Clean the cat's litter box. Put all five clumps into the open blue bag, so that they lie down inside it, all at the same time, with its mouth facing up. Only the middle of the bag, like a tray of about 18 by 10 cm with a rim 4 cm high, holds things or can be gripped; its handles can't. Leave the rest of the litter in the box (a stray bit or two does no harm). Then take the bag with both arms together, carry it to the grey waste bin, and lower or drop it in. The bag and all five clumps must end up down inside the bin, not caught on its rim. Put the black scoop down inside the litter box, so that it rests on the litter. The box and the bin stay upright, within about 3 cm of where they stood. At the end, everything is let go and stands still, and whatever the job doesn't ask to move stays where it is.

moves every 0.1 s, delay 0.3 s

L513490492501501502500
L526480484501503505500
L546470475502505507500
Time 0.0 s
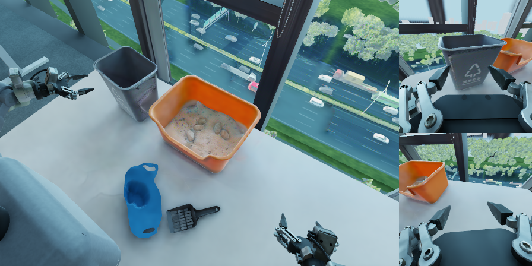C556 R569662287521558579597499475089e496621156 L390660419584521549551499414088e302663298

L558466473503506509500
L571472472502508509500e484464547
L575481475501508509500e485451562
L575501477498508512460
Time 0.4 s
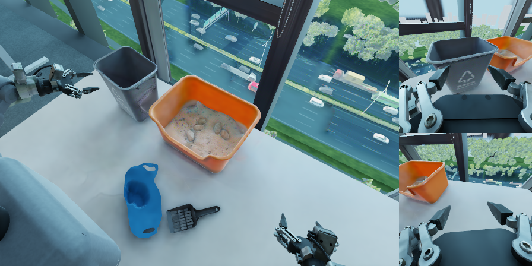C556 R569662287521558579597499475089e496621156 L402653414584528547548503413088e300659304

L574506480498507512460
L572516483497505513467
L569526485495504514486e547324583
L560541490494501518500e585331570
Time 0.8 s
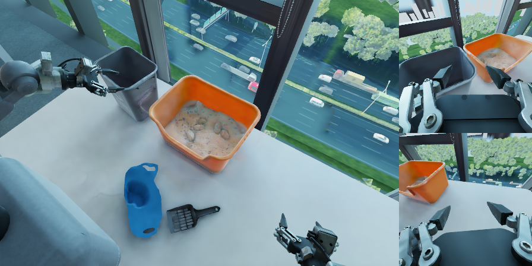C556 R569662287521558579597499475089e496621156 L432647406583539540540508409071e298638329

L564550490492500519500e613379563
L565555488491499518500e620432552
L560553491492497515500
L554553496492493512500
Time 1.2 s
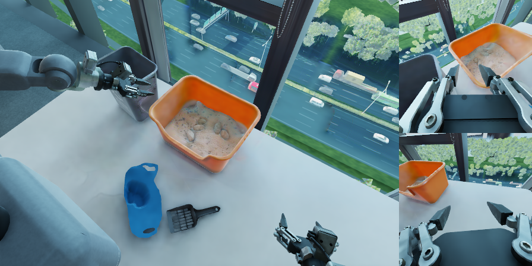C556 R569662287521558579597499475089e496621156 L458656401575557533535508407048e317587359

L552554497492492511500
L541549500493492509500
L533542502494492507500
L521529504496494504500
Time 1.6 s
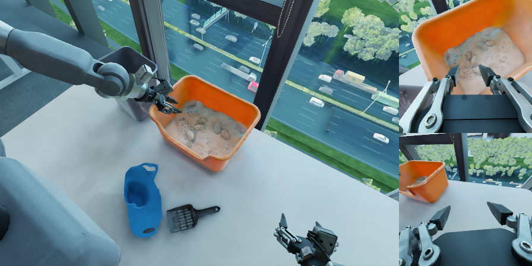C556 R569662287521558579597499475089e496621156 L482678397559575529540503409048e360571374

L515519502498496502500
L506509503499497501500
L503503500
hold
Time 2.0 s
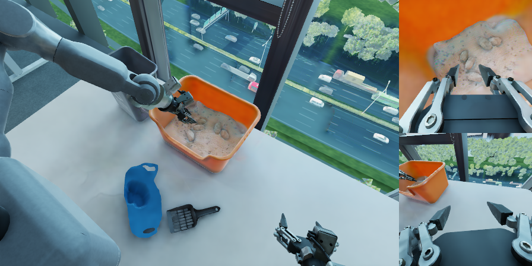C556 R569662287521558579597499475089e496621156 L493693397550582528548500412048e383577378

hold
hold
L503512498499505502500
L506523497498511504500
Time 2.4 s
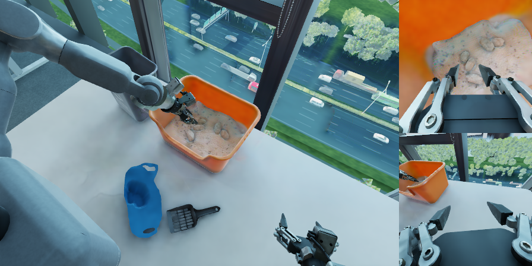C556 R569662287521558579597499475089e496621156 L495694397549582528550500413048e385579378

L507532500499509503500
L507534505500505502500
L505530502499503501500
L504521502
L503511503500500500462
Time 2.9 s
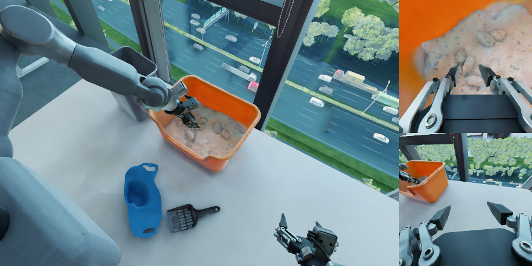C556 R569662287521558579597499475089e496621156 L497703396549584521540500408048e390583379

L502506500500500501462
L501502500500500500471
L500501500500500500481e497504502
L500501500500500500481
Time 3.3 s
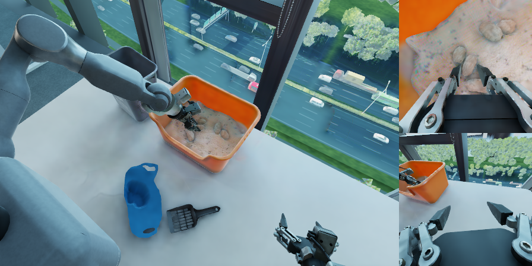C556 R569662287521558579597499475089e496621156 L499711397549585520538500408034e393588380

L499501499500500500481
R494500513500495499500 L496485493500504499490
R488501527500489498500 L492469488499508497490
R480503546498483497500 L487452477498513495490
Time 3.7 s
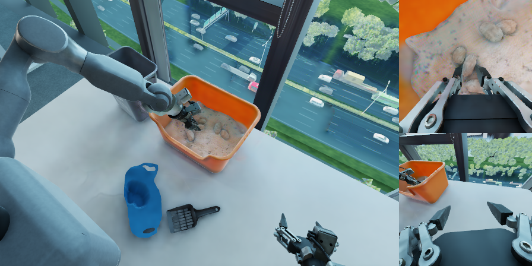C556 R569662287521558579597499475089e497621157 L499711397549585520538500408030e392588380

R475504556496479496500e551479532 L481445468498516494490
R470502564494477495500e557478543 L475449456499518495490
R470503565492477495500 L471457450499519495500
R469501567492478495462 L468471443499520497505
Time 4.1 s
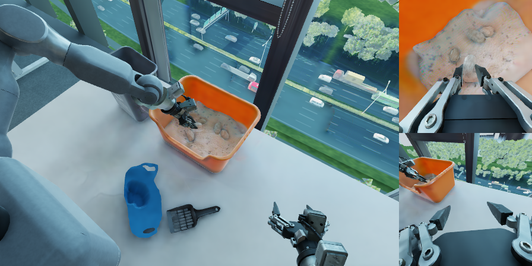C556 R563662299509558581600495492089e507618163 L495697390555583511525497403023e382581379

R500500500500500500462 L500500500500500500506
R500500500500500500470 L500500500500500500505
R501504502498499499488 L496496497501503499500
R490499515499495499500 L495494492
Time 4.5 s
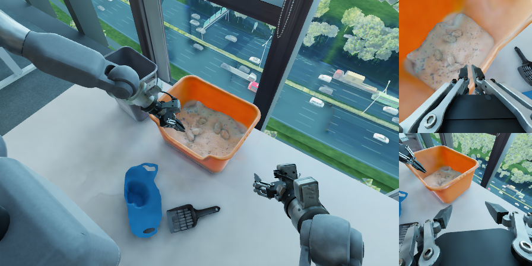C556 R553662322491564576597490520071e527611180 L486683374560580497503494400013e365573376

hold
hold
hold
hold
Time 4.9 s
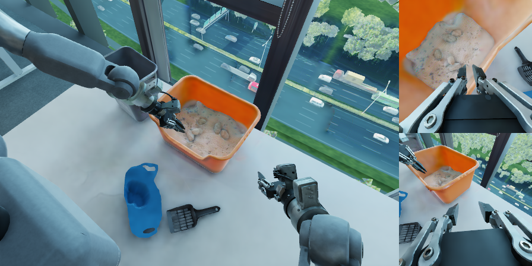C556 R553663322491565575597490520051e527611180 L485683374561580497502495400016e365573376

L504503506500493500531
L508507512499485500531
L513515517500477503523
L516519523501472506507
L516516519502476506500
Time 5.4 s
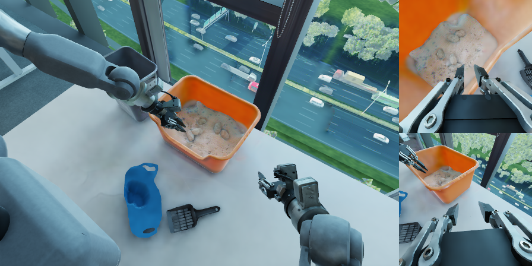C556 R553663322491565575597490520051e527611180 L487684376561579502510495401032e367573376

L514513519502479505500
L510509513501486504500
L508506509501491502500
L504502506501495501500
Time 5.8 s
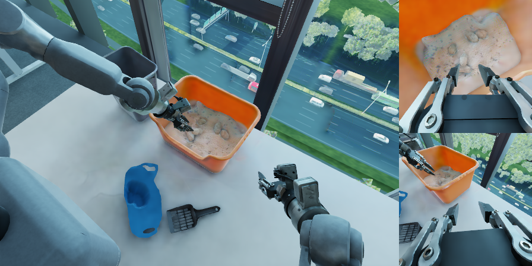C556 R553663322491565575597490520051e527611180 L491691385550583524546498411046e380575377

L502501501
hold
hold
hold
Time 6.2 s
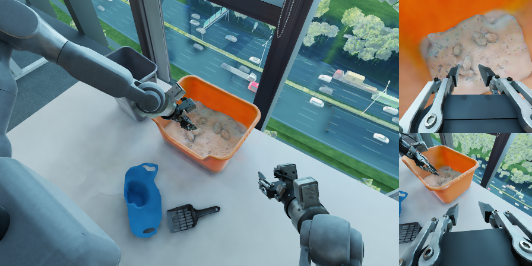C556 R553663322491565575597490520051e527611180 L494693388544585530556501417046e388577377

L503511502503506502500
L506522505507513504500
L506533506507513504500
L506536507505510504500
L505530505503505503500
L504521505e506520505
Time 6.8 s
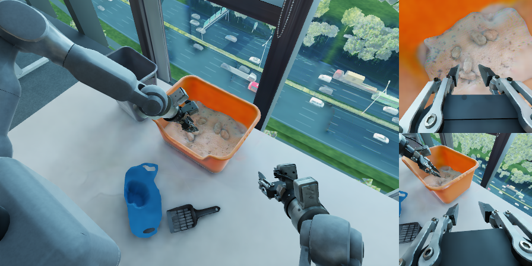C556 R553663322491565575597490520051e527611180 L496698389545584531545508411046e392579377

L503511503500501500463e498516506
L501506502499500500463
L501501501500500499473
L500500500500500500483
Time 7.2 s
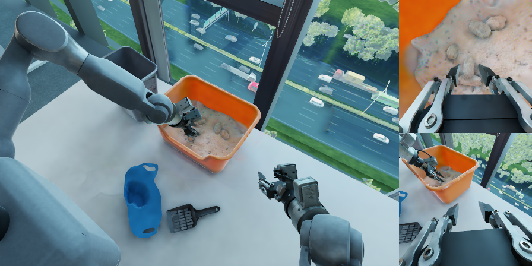C556 R553663322491565575597490520051e527611180 L498708391544584531539513409042e397585378

L500500499500500500483
L500500500500500500483
R495500509503497500500 L502483493498502498490
R491499518507494500500 L504467486495504496490
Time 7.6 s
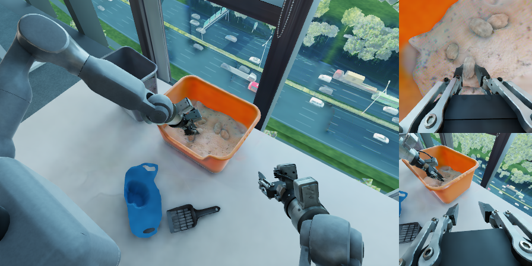C556 R553663322491565575597490520051e527611181 L498709391545584530539512409027e395586378

R484501528507491500500 L501448477494509490490
R480502534506490499500 L495440468494512487490
R475500541502491499500 L483444458494516487490
R474500543498492499500 L479449451496520486490
R473499545497492498500 L469468448496522490490e437500496
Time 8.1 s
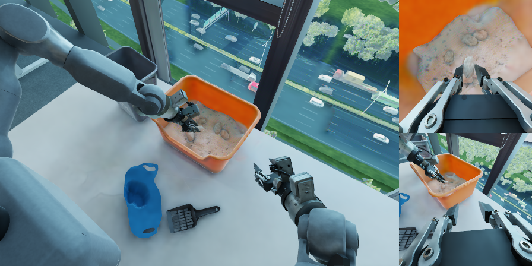C556 R549661331484558580595486529051e530610185 L498695385555581520531503405027e385581378

R474498546497493497500 L464483445497524495490e448505495
R475505546495494495500 L459500444496525499490
R475510546494494494500 L456509443496526501490
R476519543493494493500 L455519444496526502490
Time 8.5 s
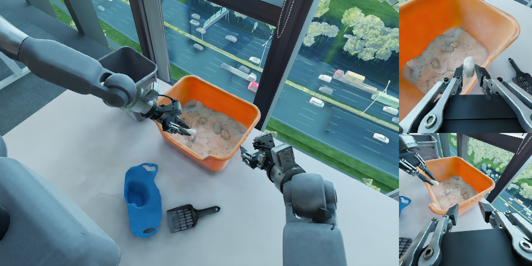C556 R539661348477560577591484540051e538608201 L489677366570571497502494400027e361577377

R479525540492495492500 L456521444496525502490
R482532536490496492500 L456524445495525503490
R483535535489496492500 L455525445495525503490
R489539531485500492500e494481568 L455526448496525502490e505513506
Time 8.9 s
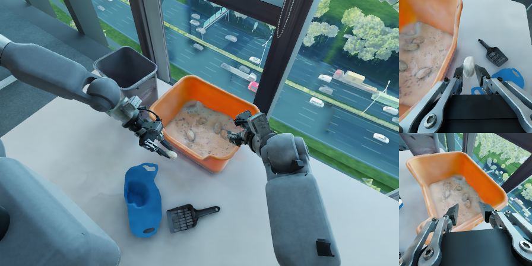C556 R529665365477568570585480548051e544604223 L472681342563571468464490407027e350580376

R495543528481504492500e487477574 L454526448497525502490e509514507
R505538517481508491500 L463523457499519501490
R512533508482511492500 L470520465500515501490
R511524501486510496500e475463545 L481514478500509500490
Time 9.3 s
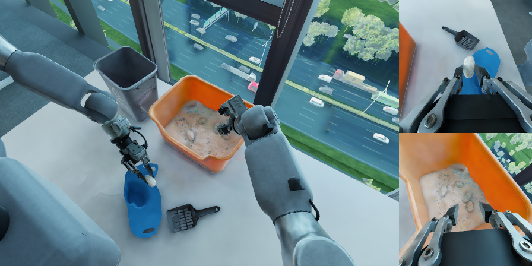C556 R524679379484582555582481553051e543599248 L454691321544570445433485427027e351583378

R516516498490507495500 L488509487500505500490
R514508498496504497500 L495504494
R507504498 L497501497
R503501498e497495502
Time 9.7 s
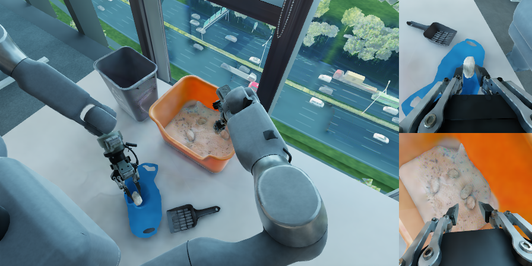C556 R525691382495593537588486546051e536589269 L444698309533571438421485440027e355586380

R502501499e497495502
R502501499
R501502499
hold
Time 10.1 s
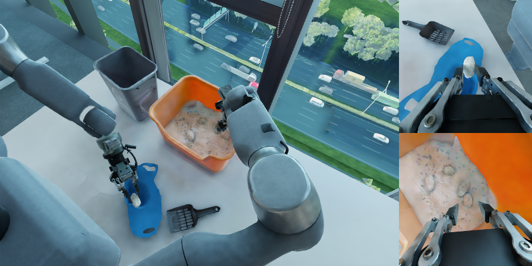C556 R527692382497594535588486545051e533586272 L443699308533571437421484441027e356586380

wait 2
R501508503494493503500 L501506492
R502515506489486506500 L501511483
R507528511490488503500 L499518479
R507539510493492502500e477523542 L499523482
R501537505495495502500e484521529 L499520489
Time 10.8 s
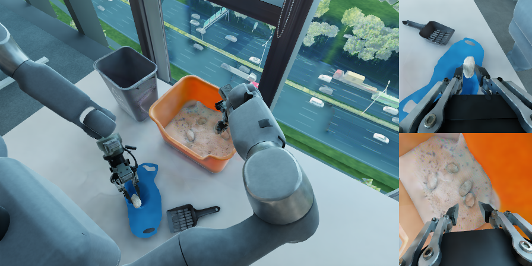C556 R526694382491595529585492552051e531587276 L444700306533571438421485441027e357587380

R504528502497499499500 L499514494
R502515502500500499460 L500508498500500500514
R499508501500500500460 L500505499500500500510
R499502500500500500469 L500503500500500500508
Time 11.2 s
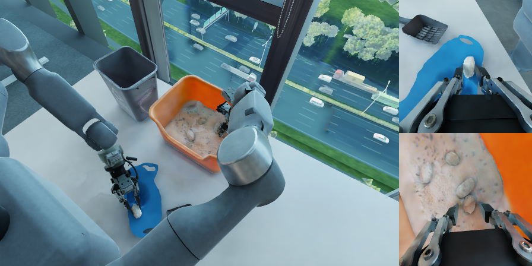C556 R527706385485597519579500561051e524593290 L444708300533571437420485441027e363592383

R499501500500500500479
R499500500500500500479
R499500500500500500479
R494485496502499503490 L504486506501497500500
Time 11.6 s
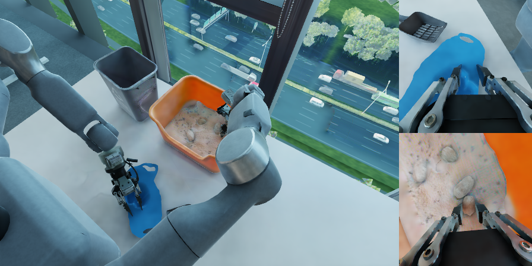C556 R528709385486597519579500561032e524595290 L444709300533571437420485442036e364593383

R489470493504498505490 L508470512502495500500
R482459486507496506490 L516460524503492500500
R475455481508495507490 L520460533505490500500
R465461471507494508490 L527467547507488499500
R460466466507493508490 L532473554507487500500
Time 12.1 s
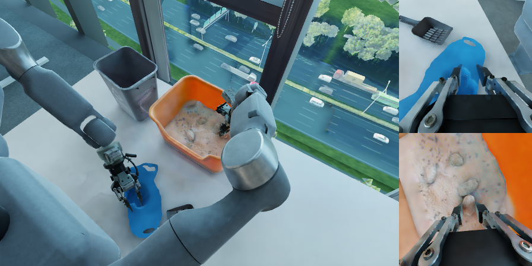C556 R525702383481596522578501563032e526591285 L445702304535572440424485437036e359589381

R456473460506493507490 L534479562508486501512
R457475459506493506490e510481454 L535481564509486500512e498492496
R455480457505493506490e508485456 L535483564509486500509e502495498
R458487454504494505490 L536484564508485500500
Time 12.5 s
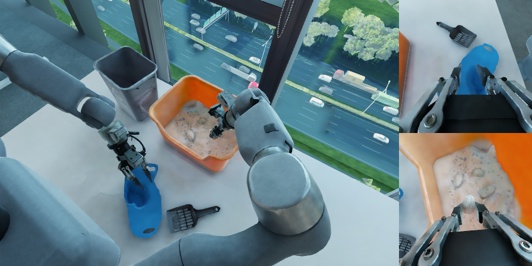C556 R512689371470591529572502569032e533581268 L456691322544577453437490423037e352581377

R454497453503494505490 L537488565507483499500
R451503454503494504490 L537491565505482499500
R445510456503494504490 L535499562503480500500
R441514458503494504490 L536504562502479499500
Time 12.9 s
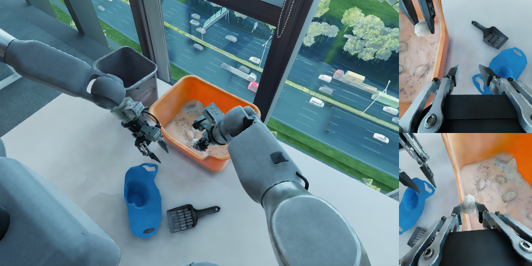C556 R495682355461586532566502575032e537577251 L470685348551582472454499411047e354578377

R437517461501493503490 L533509558500478499500e529502505
R435518463500493502490 L531512556499478499500e532503504
R435520466500492501490 L528516555500478500500
R435522467499492501490 L526518555499477501500
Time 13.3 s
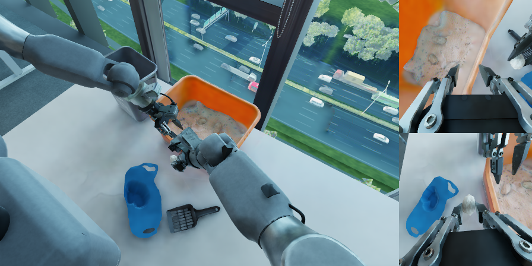C556 R474687339455583533560501580032e539579242 L484684373557582491482502402047e363579378

R446521472499493501490 L523514544499481501500
R456518476499494500490 L520510537500485500500
R471514485500497500490 L513507525499489500500e522501498
R480510489 L509505517499492501500e519496497
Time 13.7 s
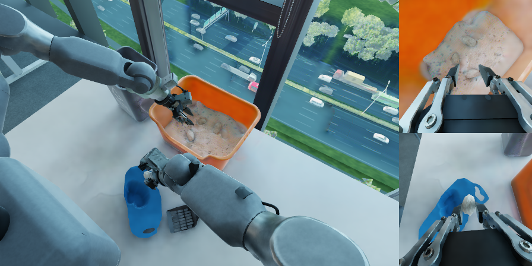C556 R450695327452582530553501585032e539583249 L495691394557582508513501401047e375582380

R490505494 L504502511501497501500
R495501497 L501499505
hold
hold
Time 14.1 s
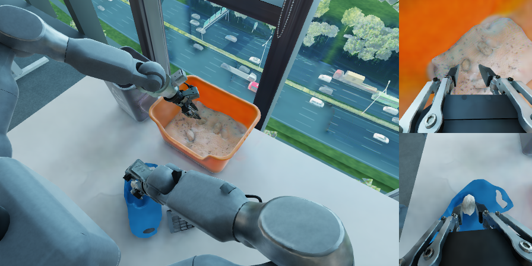C556 R440700322451582528551501586032e539586257 L500693403555582515527500404047e383584380

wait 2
R497505508 L502511500499507502500
R496511515 L504521501499515504500
R497518517 L506532506500513504500
R497523515 L507535508500509503500
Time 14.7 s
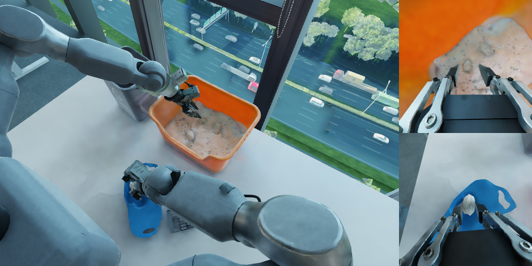C556 R439700322451582528550501586032e539587258 L500694403555582514525500403047e384584380

R498520510 L507530504500505502500e523514499
R500516505 L505522504e517510498
R501510502500499500514 L503511502500500500462
R501506500499499500510 L501506501499500500462
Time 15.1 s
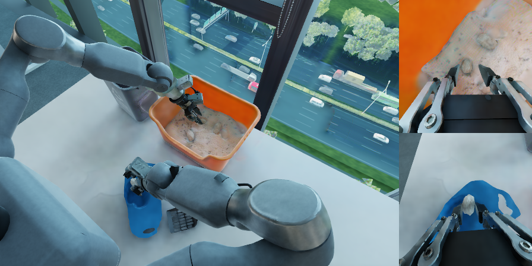C556 R438707328450582528550501587032e537591266 L503705404553585504507500400047e392589380

R501503500499500500508 L501502501500500500471
R501502500 L501501500500500500484
L501501500500500500484
L501501500500500500484
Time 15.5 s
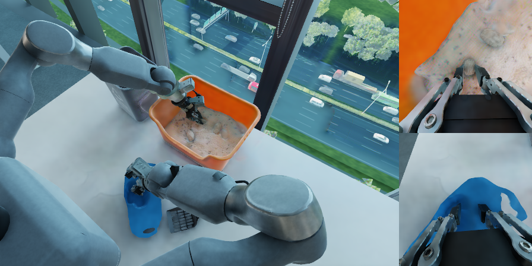C556 R438710329450582527549501587040e537593268 L504710404553585504507500400026e395592380

hold
R506489502500504500500 L496484493500503499490
R511476503500508501500 L491468487500506497490
R523465511501514501500 L482454476501510496490
R533461517501518501500 L474452466501512497490
R546465525502520501500 L466458452500515498490
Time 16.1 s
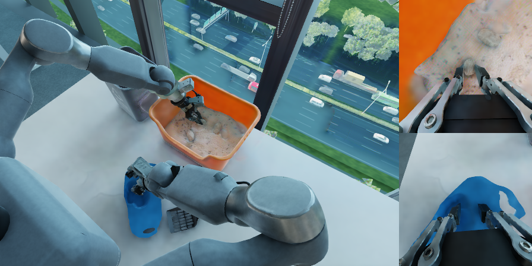C556 R439708329451582528553502585040e537592266 L503706403553585502504500400026e393589380

R554470530502521500500 L462464446500516498490
R561476533502523498506 L457471442500516500490
R563478536502522498506e498485479 L457472442500516500490
R562482538501522498500e496483492 L455480442500515500490
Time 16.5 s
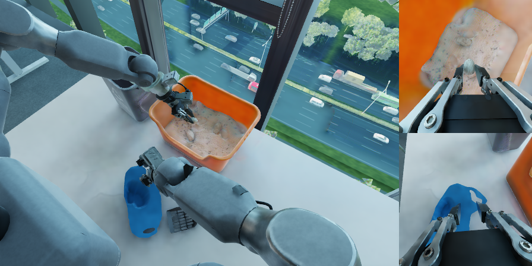C556 R453696335458582540572504569040e540587251 L492689389557582494486502401027e377576378

R564485543501523497500 L453488442499514501490e454495489
R555490545499523496500 L452502438497513502490e460504493
R549492549499524497500 L456510439496510501490
R541497550499524498500 L457519437495509502490
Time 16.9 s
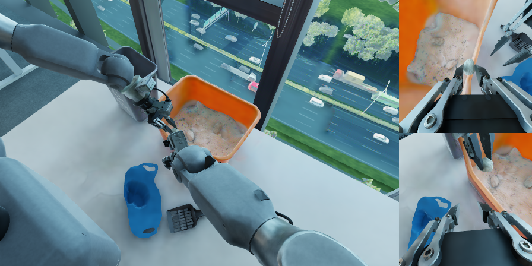C556 R477688349475582551591502542045e540583245 L474680367554582482465503406027e360568373

R540502549499525499500e486493545 L460523438494509503490
R539505548498526500500e484496547 L463527438494508503490
R544507546498528499500 L464529439494507503490e495519508
R537506539499524500500 L468526447494506503490e498520509
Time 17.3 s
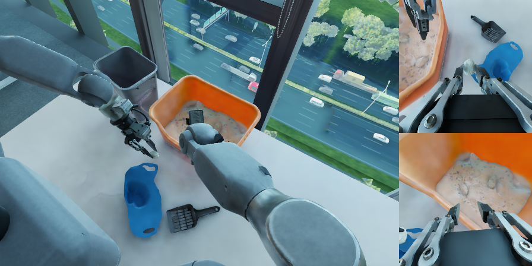C556 R497687368496584554600500507046e537581255 L457685343548582470452497412027e347571371

R527504532500519500500 L474522457495505502490
R519502523500513500500 L484516472497503501490
R512501516500509500500 L488512481498502502490
R507500508500505500500 L495506492
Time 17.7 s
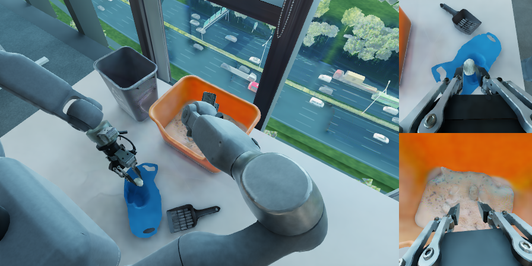C556 R512690383515586549596500471046e532582271 L444695322542582461444489418027e346577374

R501499504 L498502497
R499499502
hold
Re503504498
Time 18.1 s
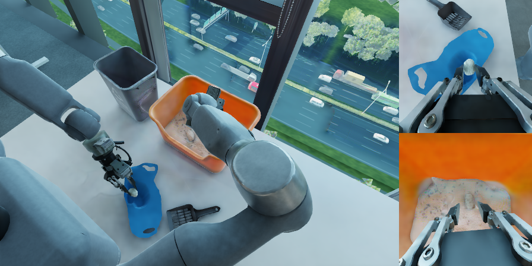C556 R517690388521586547592499460046e530584277 L440699315540581458442486420027e348579375

Re503504498
hold
hold
hold
R504512502500503500500 L499506499
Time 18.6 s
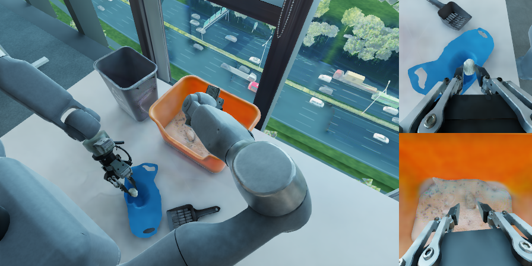C556 R516690389521586547592500460046e530585278 L440699316540581458442487420027e348579376

R505524506499507501500 L498513498
R504534507498507501500 L497517498
R504536508498506501500e498532517 L497519499
R504530506499504500500e501530510 L498515500
R500522505 L498510500
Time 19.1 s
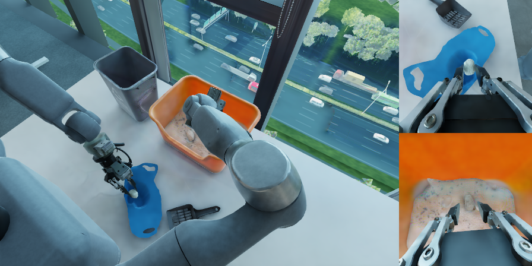C556 R518695391523586545589500455046e529589280 L440703315540581458442487420027e350581377

R498511504500500501464 L500506501500500500514
R498505502500500500464 L500504501500500500510
R498502501500500500473 L500502501500500500508
R497501501500500500484e502506499
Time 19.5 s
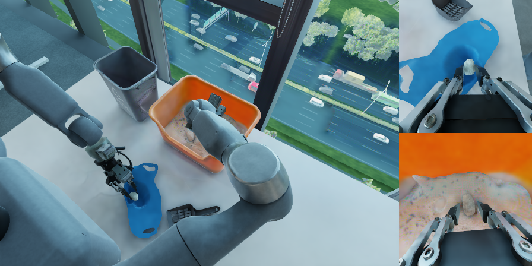C556 R520706392525587543587500451041e529597284 L439708315540581458442487420027e352584378

R498501501500500500484e502506499
R498501500500500501484
hold
R495485495501494500490 L503488504500502499500
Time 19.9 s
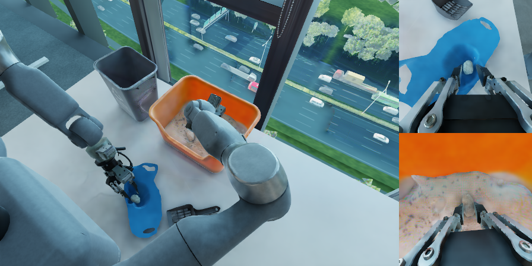C556 R519706393525587543587499450027e529598284 L439708315540581457442486420035e352584379

R491470490503488501490 L506476507499505498500
R484459481505482501490 L514468519500507497500
R478457472505478500490 L519466528501507497500
R466464459504475500490 L529468542503508496500
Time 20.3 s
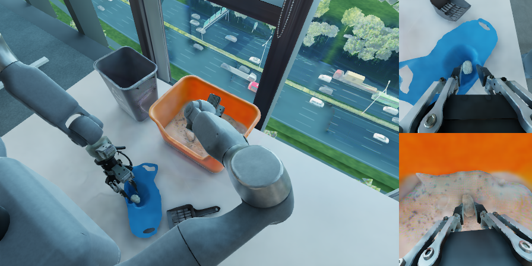C556 R517703392522587545590501456027e531597281 L439706315539581456440486422035e352582378

R460469451504474500490 L534472549504509496500
R456477445504474501490 L538477556504508497516
R456480444504474501490 L538479557504507497516e523498504
R455490443503474500490e503488452 L540483559505507499512e530501505
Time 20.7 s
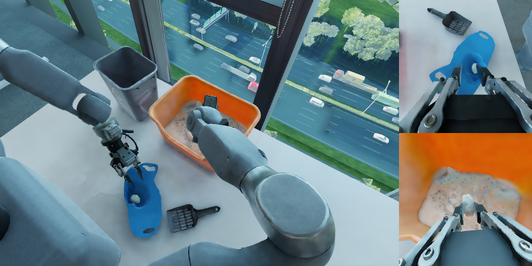C556 R507688380504583555599503487027e537588262 L446693325536580451430488430035e352576375

R455497444502475500490e500488460 L540485557505507501500
R454507445501475499490 L544488554506508502500
R453513449501476498490 L546491553507508503500
R448519452500475498490 L546498550508508503500
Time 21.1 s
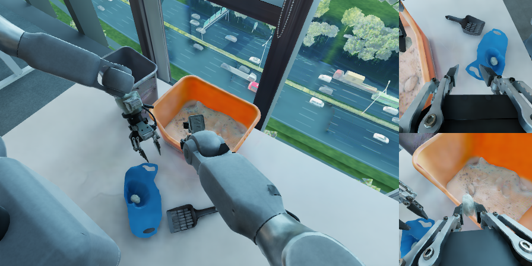C556 R488682358482580557596503526027e541584242 L460686346530582451421492439050e364573376

R445520454499474498490 L545503550508508502500
R445523457498472496490e495489527 L538513550508508501500
R444524458498471495490e492486541 L533520552508508500500
R455523465499475495490 L523522544506506499500e530534503
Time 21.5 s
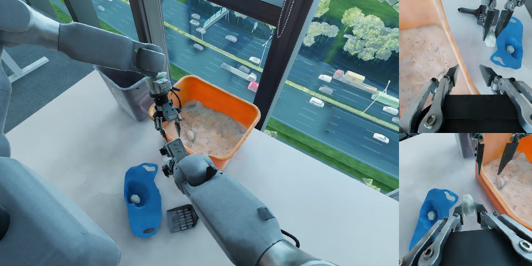C556 R469688338465581548581500559027e541583237 L477684365520587455414493449051e386575376

R464520472499479496490 L517521537505505498500e519532504
R476516481499486498490 L511515525502503498500
R483511488499491499490 L509510516502502498500
R492506494500495499490 L504504509
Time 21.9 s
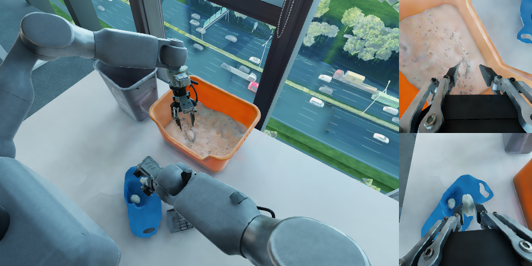C556 R450696323456584532554497584027e539580249 L488692383514592462408498460051e402585376

R496502499 L502501503
hold
hold
hold
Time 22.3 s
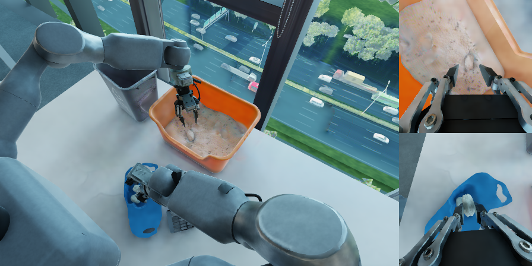C556 R445700319454585526544497590027e537581256 L490695388515592464407501462051e405591376

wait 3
R500507502 L499512497499502500500
R501516504 L499524494499504500500
R502522503 L499534491499504501500
R502523501 L500535491499503500500
R501518499 L500528493
R501513499 L499521496
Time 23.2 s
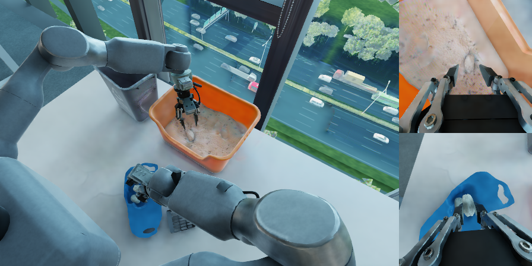C556 R444704320454585527544495590027e537583259 L490701387514592463406501466051e407594377

R501508500499501500514 L500510498500500501460e498513503
R502505500499501500510 L500505499500500501460e496511503
R501503499499500500508 L502500498499499499468
R501502499 L500500500500500500480
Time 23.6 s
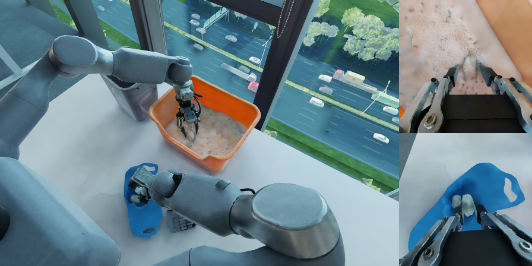C556 R445710321454585526544496590027e537586262 L490712384513592462405500468046e409600377

L499500500500500500480
L500499500500500500480
hold
R503492498501502502500 L497482495498498499490
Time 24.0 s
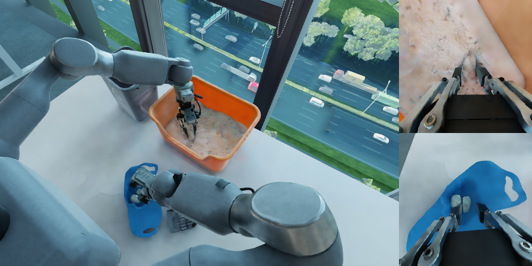C556 R445710321454585526544496590036e537587262 L491712384513592462405500468031e407602378

R506483497502505505500 L495465489496496497490
R510475496503507507500 L493444484495494495490
R512473495504509508500 L491434477494493494490
R513477495504509508500 L486441470494493494490
R513482494503508508500 L482455465495494495490
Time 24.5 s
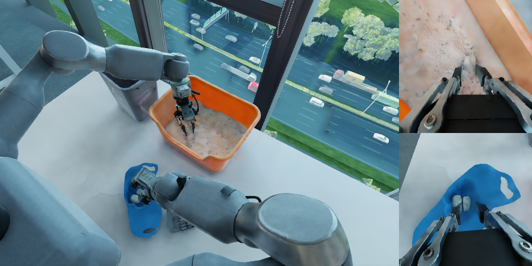C556 R446706320451582529548497588036e539586256 L489704382517590460407501463031e401597379

R515488495503509507493 L472476453495495497490
R516491495503510507493 L468489446494495498490
R516495493503511508494 L460505437493495500490e448502501
R517497493503511508500e497522448 L457513434494494500490e448509500
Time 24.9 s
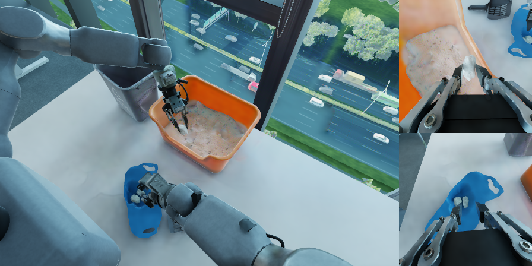C556 R451698318446575539557499582035e542587236 L483683371529585456412505453031e382584380

R516499492503511508500 L456517431494494499490
R515499494503511508500 L456519430494494499490
R514500493502511508500 L455521431494493499490
R515499494503511507500 L455522432494493499490
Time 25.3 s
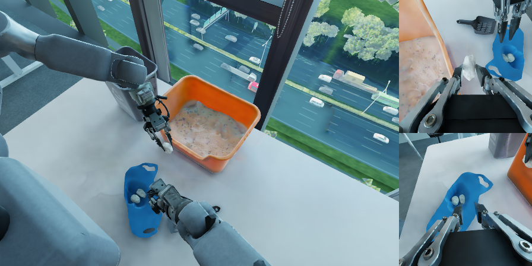C556 R457696316445567550568501573029e542594217 L469685349536581453418503443031e361585380

R513500495503510506500 L462522441495494500490
R510500497502509505500 L469520450496495501490
R506499498501506503500 L480514466498496501490
R504499499501504502500 L486511477498497501490
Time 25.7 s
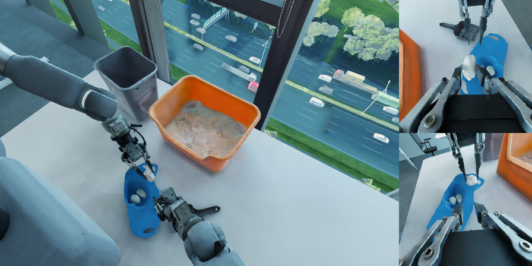C556 R462696313447560560577506563029e538602200 L453693326543577453425502433031e345591378

L494505489
L496502495
L499500500
L500501500
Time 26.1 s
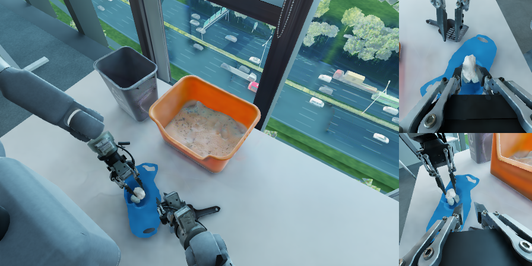C556 R465696312449557565582508557029e534606192 L446699314546576454429499429031e340595378

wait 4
L505511491
L510522481
L507526481499501500514
L504525488499500500510
L502515496500500500508
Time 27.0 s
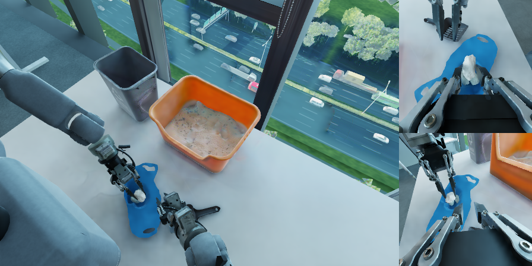C556 R465696312449556565582508557029e534606191 L448702311546576454430500429031e343597379

L500505497
hold
hold
R498500502504501501500 L496486502502505502500
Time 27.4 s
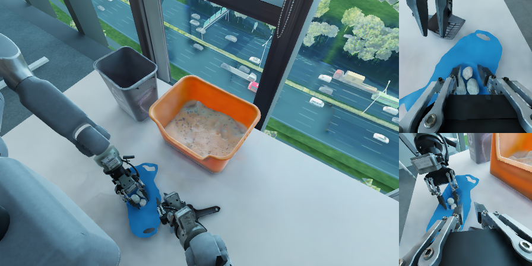C556 R465696312449556565582508557029e534606191 L449710307546576453429499429039e352602382

R496499503507502501500 L492473504503511503500
R492504504508503501500 L483465510509519506500
R488503507510504501500 L473467516513524509500
R481509505508507503500 L475479514517527509489
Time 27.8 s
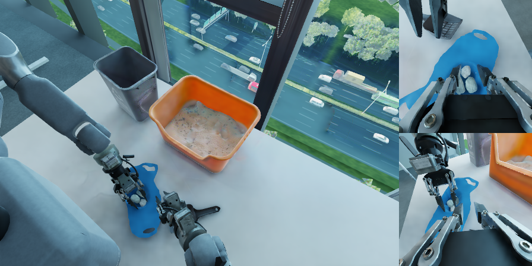C556 R464695313450553568582506557029e534606193 L447707307541577452426498433039e352598382

R478513506507510506500 L478494512519527509489
R476514497501512505500 L482501505516520505491
R480515490494514503500 L486502502514513500500
R484507489493511502500 L489502498509508498500
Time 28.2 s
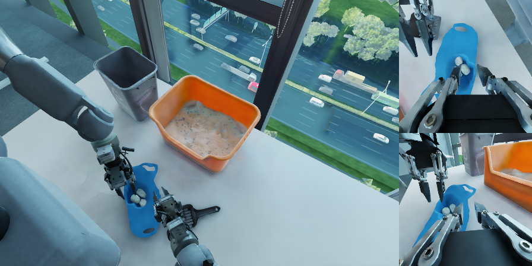C556 R461695318457540581588499547029e540606204 L437697311514590458408497462034e359582379

R487502491494507501500 L492501497506505498500e509483492
R494501495497503500500 L496500499503502499500e506487494
R495499498e502500510 L496500499
Re502498508
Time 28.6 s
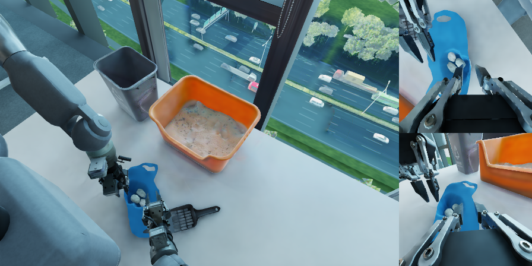C556 R456700316471543585595503531029e544613217 L432699312507596473402501478029e369574377

hold
hold
hold
R500509503499502500500 L500509500500500499500
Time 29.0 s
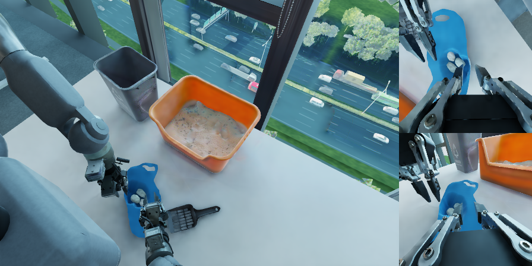C556 R455699315472544585595503530029e544614220 L431699312507596474402502480029e370571376

R500517505499503499500 L500518501501501499500
R497522505 L498524500
R497523505500501499500e501515544 L499526500e522508503
R498519505e500509544 L500521500e520504501
R495516501 L499516500
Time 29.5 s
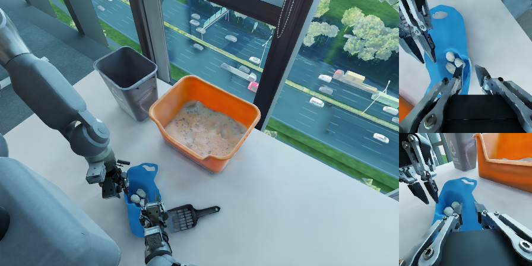C556 R455704316475545585596503527029e545617226 L431703312508596475402503481029e373573377

R498510500499499500471 L500509500500500500471
R501506500499500500471e499497521 L500505501500500500471
R500502501500500500481e499496520 L501502501500500499481e505495497
R499502500 L500502501e505494497
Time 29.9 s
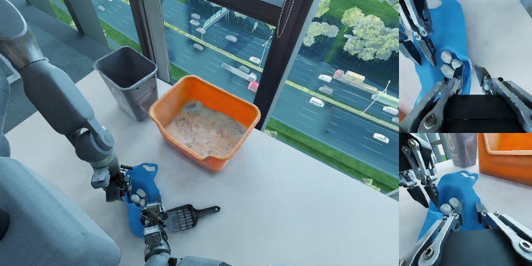C556 R454710318476546586597502526025e545621238 L431710311508597475402503481024e380576378

L499501502
hold
hold
hold
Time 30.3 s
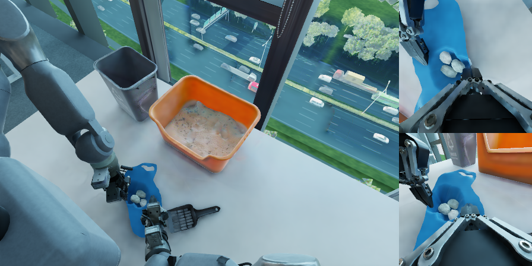C556 R455711318476546586597503525004e545621243 L431711311509596475402504481004e381575377

R498491511501497501498 L499490511501498501497
R498481522501495502498 L499479520502496502497
R498466537503494502497 L500465533503492502497
R497455546504492502497 L500457541504491502497
R497448552505491500497 L500452545505490501498e449466474
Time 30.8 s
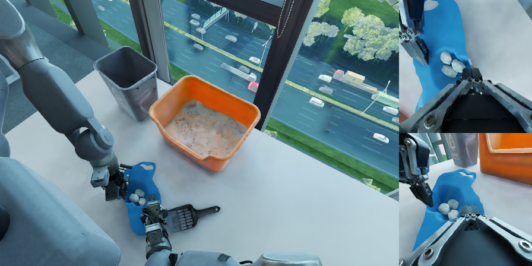C556 R453709321473545585596504528004e545617244 L430709313508596475402502479004e378572376

R497445553506491499497 L500450546506490501498
R496443552507492499497e496467501 L500449547506491500498
R497442552507492499497e495472500 L501449546506491499498
R496441551507493499497 L501449545506491498498
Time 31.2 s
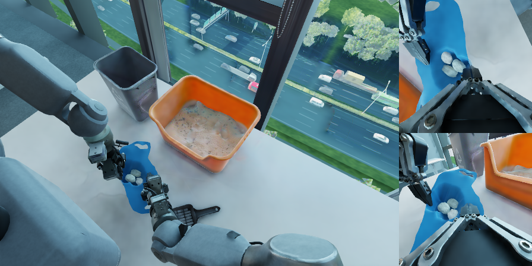C556 R451693337461542582592507540004e544602247 L429692327507598479405500468003e360561368

R496441552507493498497 L501449546506492498498
R494442552507493498497 L499450547505493498498
R494442553507493497497 L499451548506493497498
R492445554507494496497 L497454550505492496498
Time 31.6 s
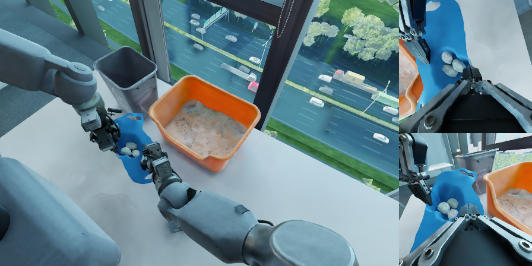C556 R449673356452537580587504550004e542590250 L428672344509599487410502457003e343555357

R490448556507494496497e488488526 L496457552505493496498e478505490
R488454560505494496497e486492533 L494463556504493496498
R487458563504495497497 L493467559504494496498
R486465566504496497497 L491473563502495495498
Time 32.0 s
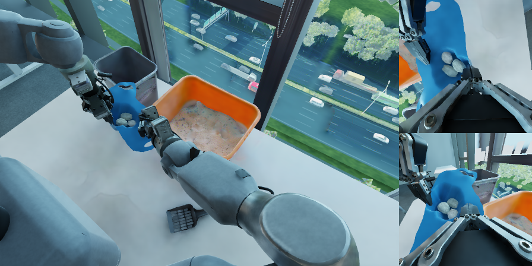C556 R446653376446533577581498558004e537582258 L426653362512599494414508449003e333554351

R485471568503497497497 L490478565501496495498
R484479569502499496497 L489486568500497495498e506500505
R484484570501500496497 L489490570500498496498e513497508
R483493569e468520550 L487498569
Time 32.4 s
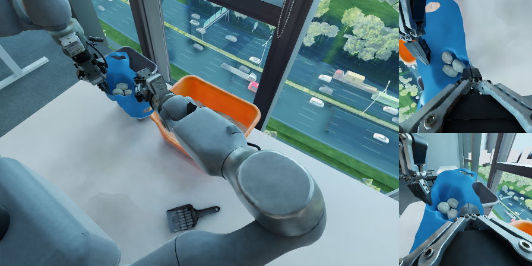C556 R441640401442533574577492564004e529579273 L422642386518598499418514444003e328557350

R483501568e467531549 L487504568499499499498
R484511553499501504497 L489512553498499501498
R488516540499501505497 L492516541498499503498e530498516
R492514524499500504497 L496514524498500503498e527494509
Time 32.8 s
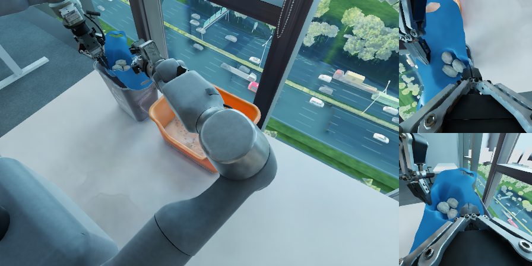C556 R436636428443536574576487564004e517582292 L417639412522598499419517443003e333558354

R493510515499500503497e493526512 L498511515
R495505507500500502527e500521505 L500506507500499500528
R496501502500500503527 L501503502500500500528e509493498
R498498501500500502522 L502500500500500500523e508493497
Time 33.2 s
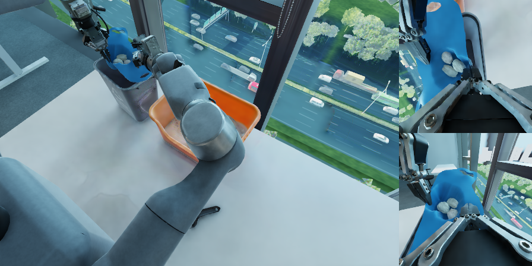C556 R432643442442536574577492564004e508592304 L414645426518598496419512443003e343558360

R500496501500500501508 L500499501500500500508
R500497501
R499497501
R499497501
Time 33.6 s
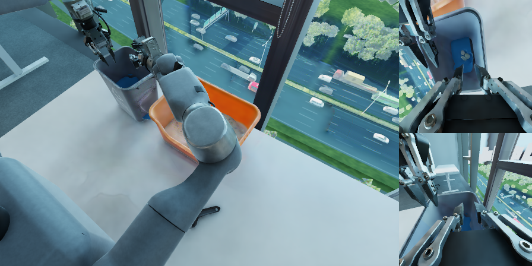C556 R431645443441535573576493564029e508597305 L414646427517598496419512442028e346556360

R500498501
hold
hold
hold
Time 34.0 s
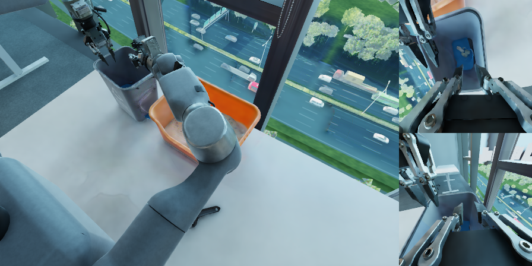C556 R431644443441535573576494564030e509596305 L414646428518598496419512442029e345557360

R506482490502498499500 L499497500501500499500
R511464481503495498500 L498494499502500497500
R521455468503493496500 L496490499503500495500
R527459460503492495500e531478464 L495488498504500494500e482494485
R530475451502490493500e534484460 L495485498504500494500e482492483
R531488447501490493500 L493483496504499495500
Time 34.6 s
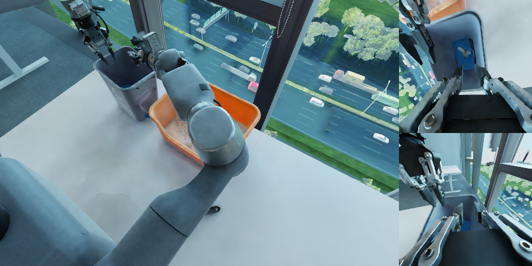C556 R433636437438534571573491568030e513592300 L413644427521598497420515443029e343556359

R532507443499489491500 L494483497503499495500
R534521440498489490500 L494484497503500496500
R535531440497489490519 L494487497502500497540
R534533440496489490519 L495489497502500498540
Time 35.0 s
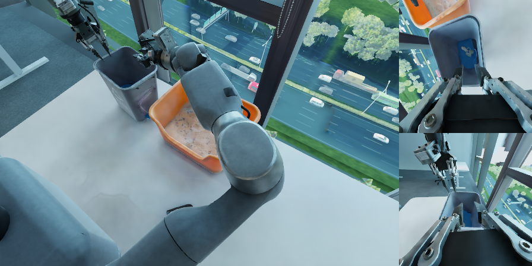C556 R444628417432540562561483578030e524585286 L411638427528596502422525443029e336555353

R533535442496489489514 L496492497501500499536e498493490
R533535442497489489500 L496494497501500499518e501491490
R532536442496489490500e514503467 L495496498501500499507
R532536442496489490500e513505468 L496497498
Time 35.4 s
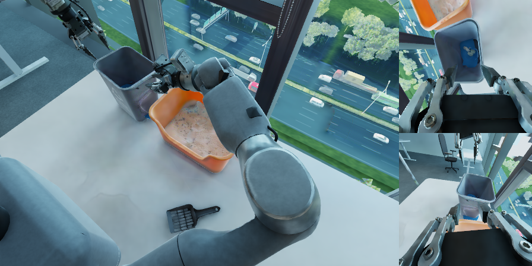C556 R457640393429552548544479587045e532583271 L410633425532595505423529444062e330555350

R531536443496489490500 L497497498
R531537442495489490500 L496497497
R531536442495490490500 L496497497e501494493
R531537443496490490500 L496498497e502492492
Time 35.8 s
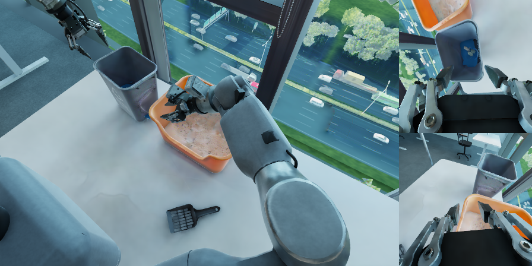C556 R470655370432565533525478594048e537583259 L408631425533594506423531444074e330553347

R530537442495489490500 L495498498
R530537441494489491500 L496498497
R530536442495489491500 L496497497
R531537442495489491500 L496498497501500500500
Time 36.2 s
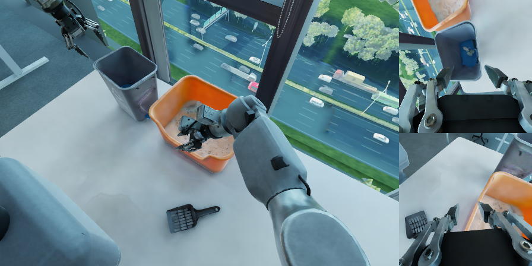C556 R482670347438577518506481598048e540583248 L407630424533594506423531444074e330551345

R530536442494489491500 L496498497e502493492
R530537443493490491500 L496498497e504491492
R525531452494491493500 L496498498501500502500
R520525460495493495500 L497499498
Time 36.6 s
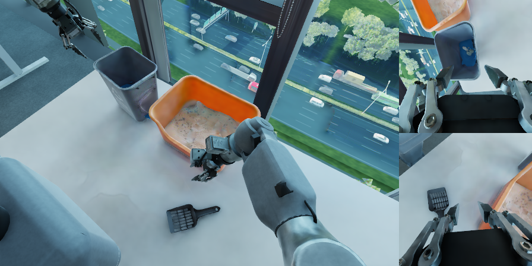C556 R495684325448585503487489599048e541585240 L405629423533594506423531445074e329551343

R513517472497495496500 L498499499
R508513479497497498500 L498500500
R503506489
R502503495
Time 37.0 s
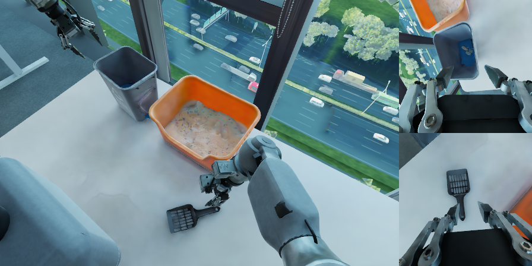C556 R505696308458590491475498597048e542587234 L404629422532594507422531445074e330548341

R501501498
R501501498
R501501498
R501501498
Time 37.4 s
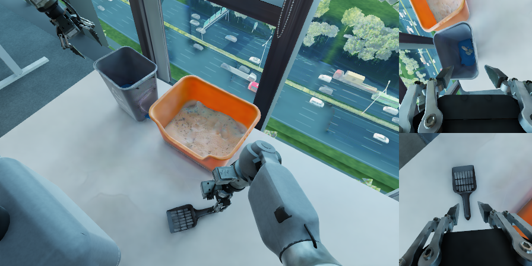C556 R506698304459590489473500596048e542587233 L404629422532594507422530445074e330548341

R501501498
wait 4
R498512498
R495524495
R491532493
R490534493
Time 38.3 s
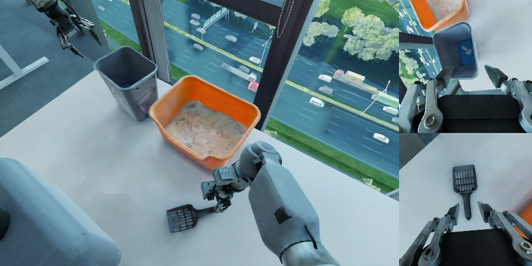C556 R506699304459591489473500596048e542588233 L404629422532595507422530445074e330548341

R491528495
R493521496
R496511499500500499461
R498506500500500499461
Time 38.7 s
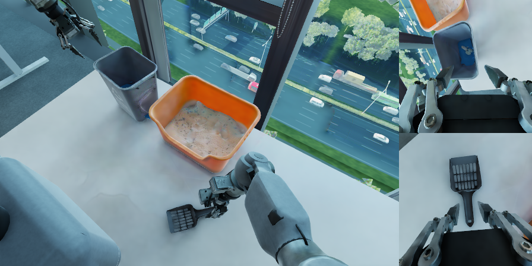C556 R504710302459591489473500596048e543592235 L404629422532595507422530445074e330548341

R498501501500500500471
R499501500500500500487
R499501500500500500487
R499501500500500500487
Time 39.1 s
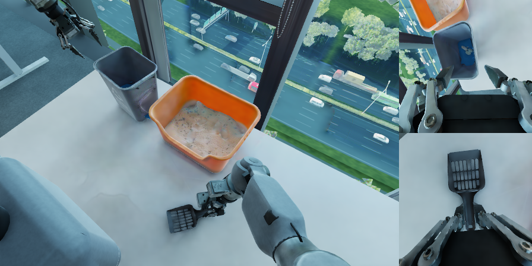C556 R503715301459591489473500596023e544593237 L404629422532595507422530445074e330548341

R499485507500503499490
R500470514500506498490
R503450527501508496490
R504439534501510494490
R504435541501511493490
R503435542501511493490
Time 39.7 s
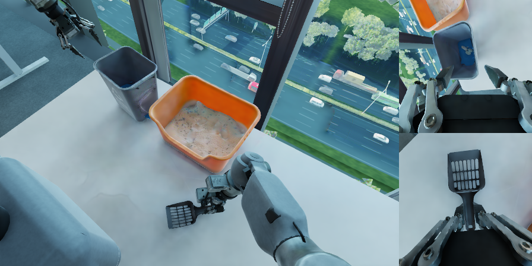C556 R503707304460591490479502598023e543590236 L404629422532595507422530445074e330548341

R506438546502511493490
R506440549503512493490
R506451552503513495490
R506461555503512497490
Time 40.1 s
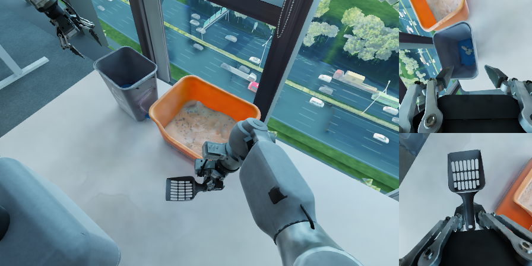C556 R504683318467594495496504600023e539579239 L404629422532595507422530445074e330548341

R506481554502511499490e486485537
R505496554502510501490e488493539
R508520554501511503490
R508535557502512505490
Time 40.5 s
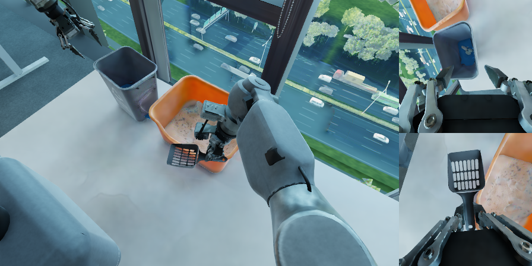C556 R506666338471596503514501599023e535572249 L404629422532595507422530445074e330548341

R505547553501511506490
R502551550501511507490
R499555546501509506490
R497557542502507505490
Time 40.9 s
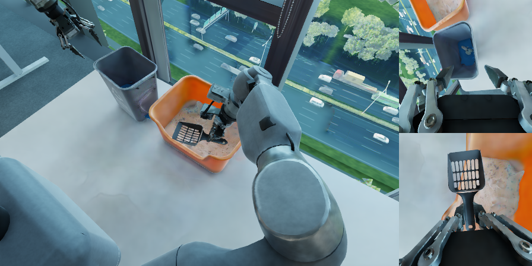C556 R509674359467594510530500596023e532576265 L404629422532595507422530445074e330548341

R492549533502503503490
R491542523
R491526516
R493516510
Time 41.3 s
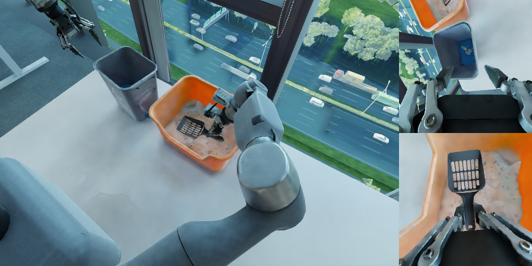C556 R509696376462591516540500592023e530592280 L404629422532595507422530445074e330548341

R496507506501499500518
R497504504501499500518
R498501502500500501515
R499499502500500500506
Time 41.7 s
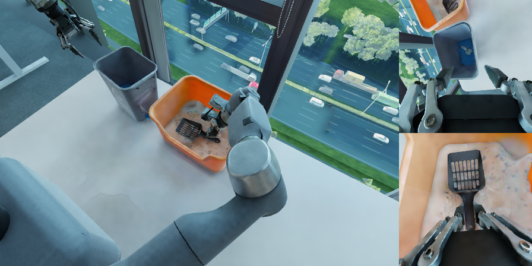C556 R506706381462591517540500592024e527600287 L404629422532595507422530445074e330548341

R498498502
R498498502
R498498502
R499498502
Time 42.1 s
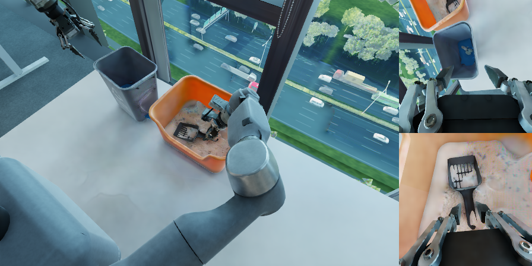C556 R506707382461591517540500592039e527601288 L404629422532595507422530445074e330548341

R499499501
hold
hold
hold
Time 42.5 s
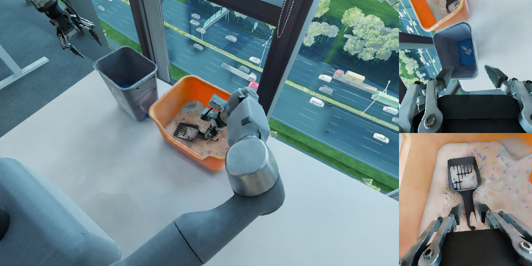C556 R506707382462591517540500592039e527600287 L404629422532595507422530445074e330548341

R501487495501500502500
R502474490
R506456483500500502521
R505446478499499501521
R506449481500499500515
R504458484500499500505
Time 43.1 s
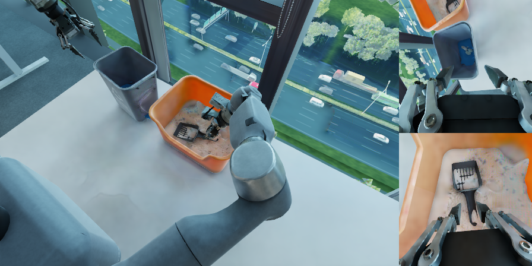C556 R506700379460590517540501592042e529597284 L404629422532595507422530445074e330548341

R503473487
R502481491
R501491495
R500497498
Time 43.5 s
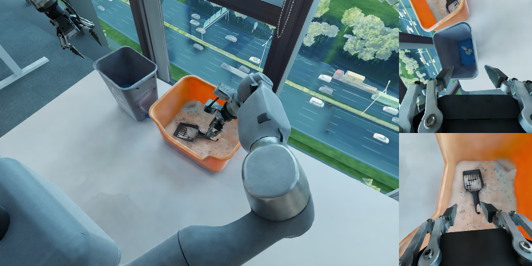C556 R508683372459590515538502592059e531586275 L404629422532595507422530445074e330548341

hold
hold
hold
hold
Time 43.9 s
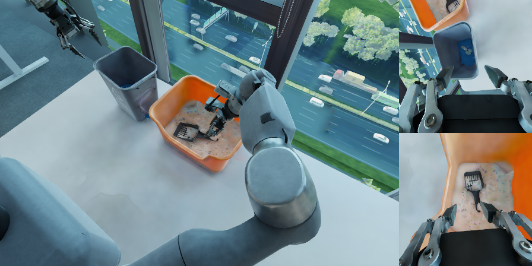C556 R508679371460590515538501592059e532584273 L404629422532595507422530445074e330548341

hold
hold
hold
hold
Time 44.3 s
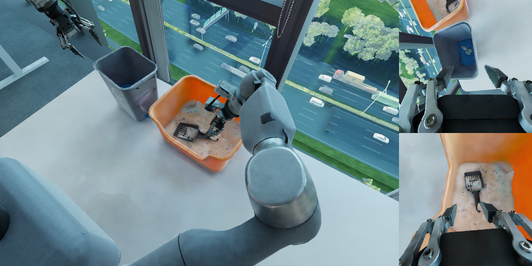C556 R508679370459590515538501592059e532584273 L404629422532595507422530445074e330548341

hold
hold
hold
hold
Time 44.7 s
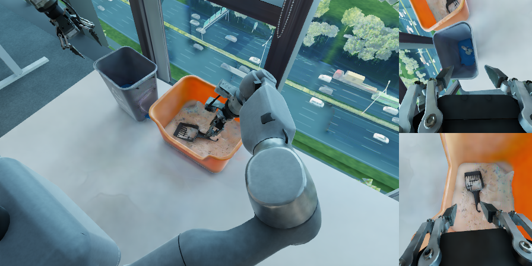C556 R508679370459590515538502592059e532584273 L404629422532595507422530445074e330548341

hold
hold
hold
hold
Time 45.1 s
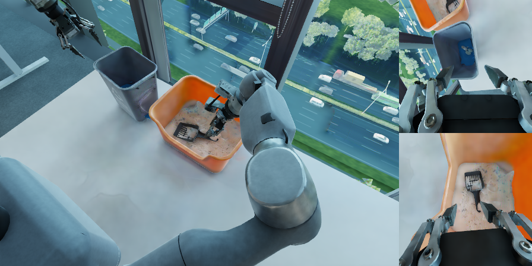C556 R508679370459590515538502592059e532584273 L404629422532595507422530445074e330548341

done
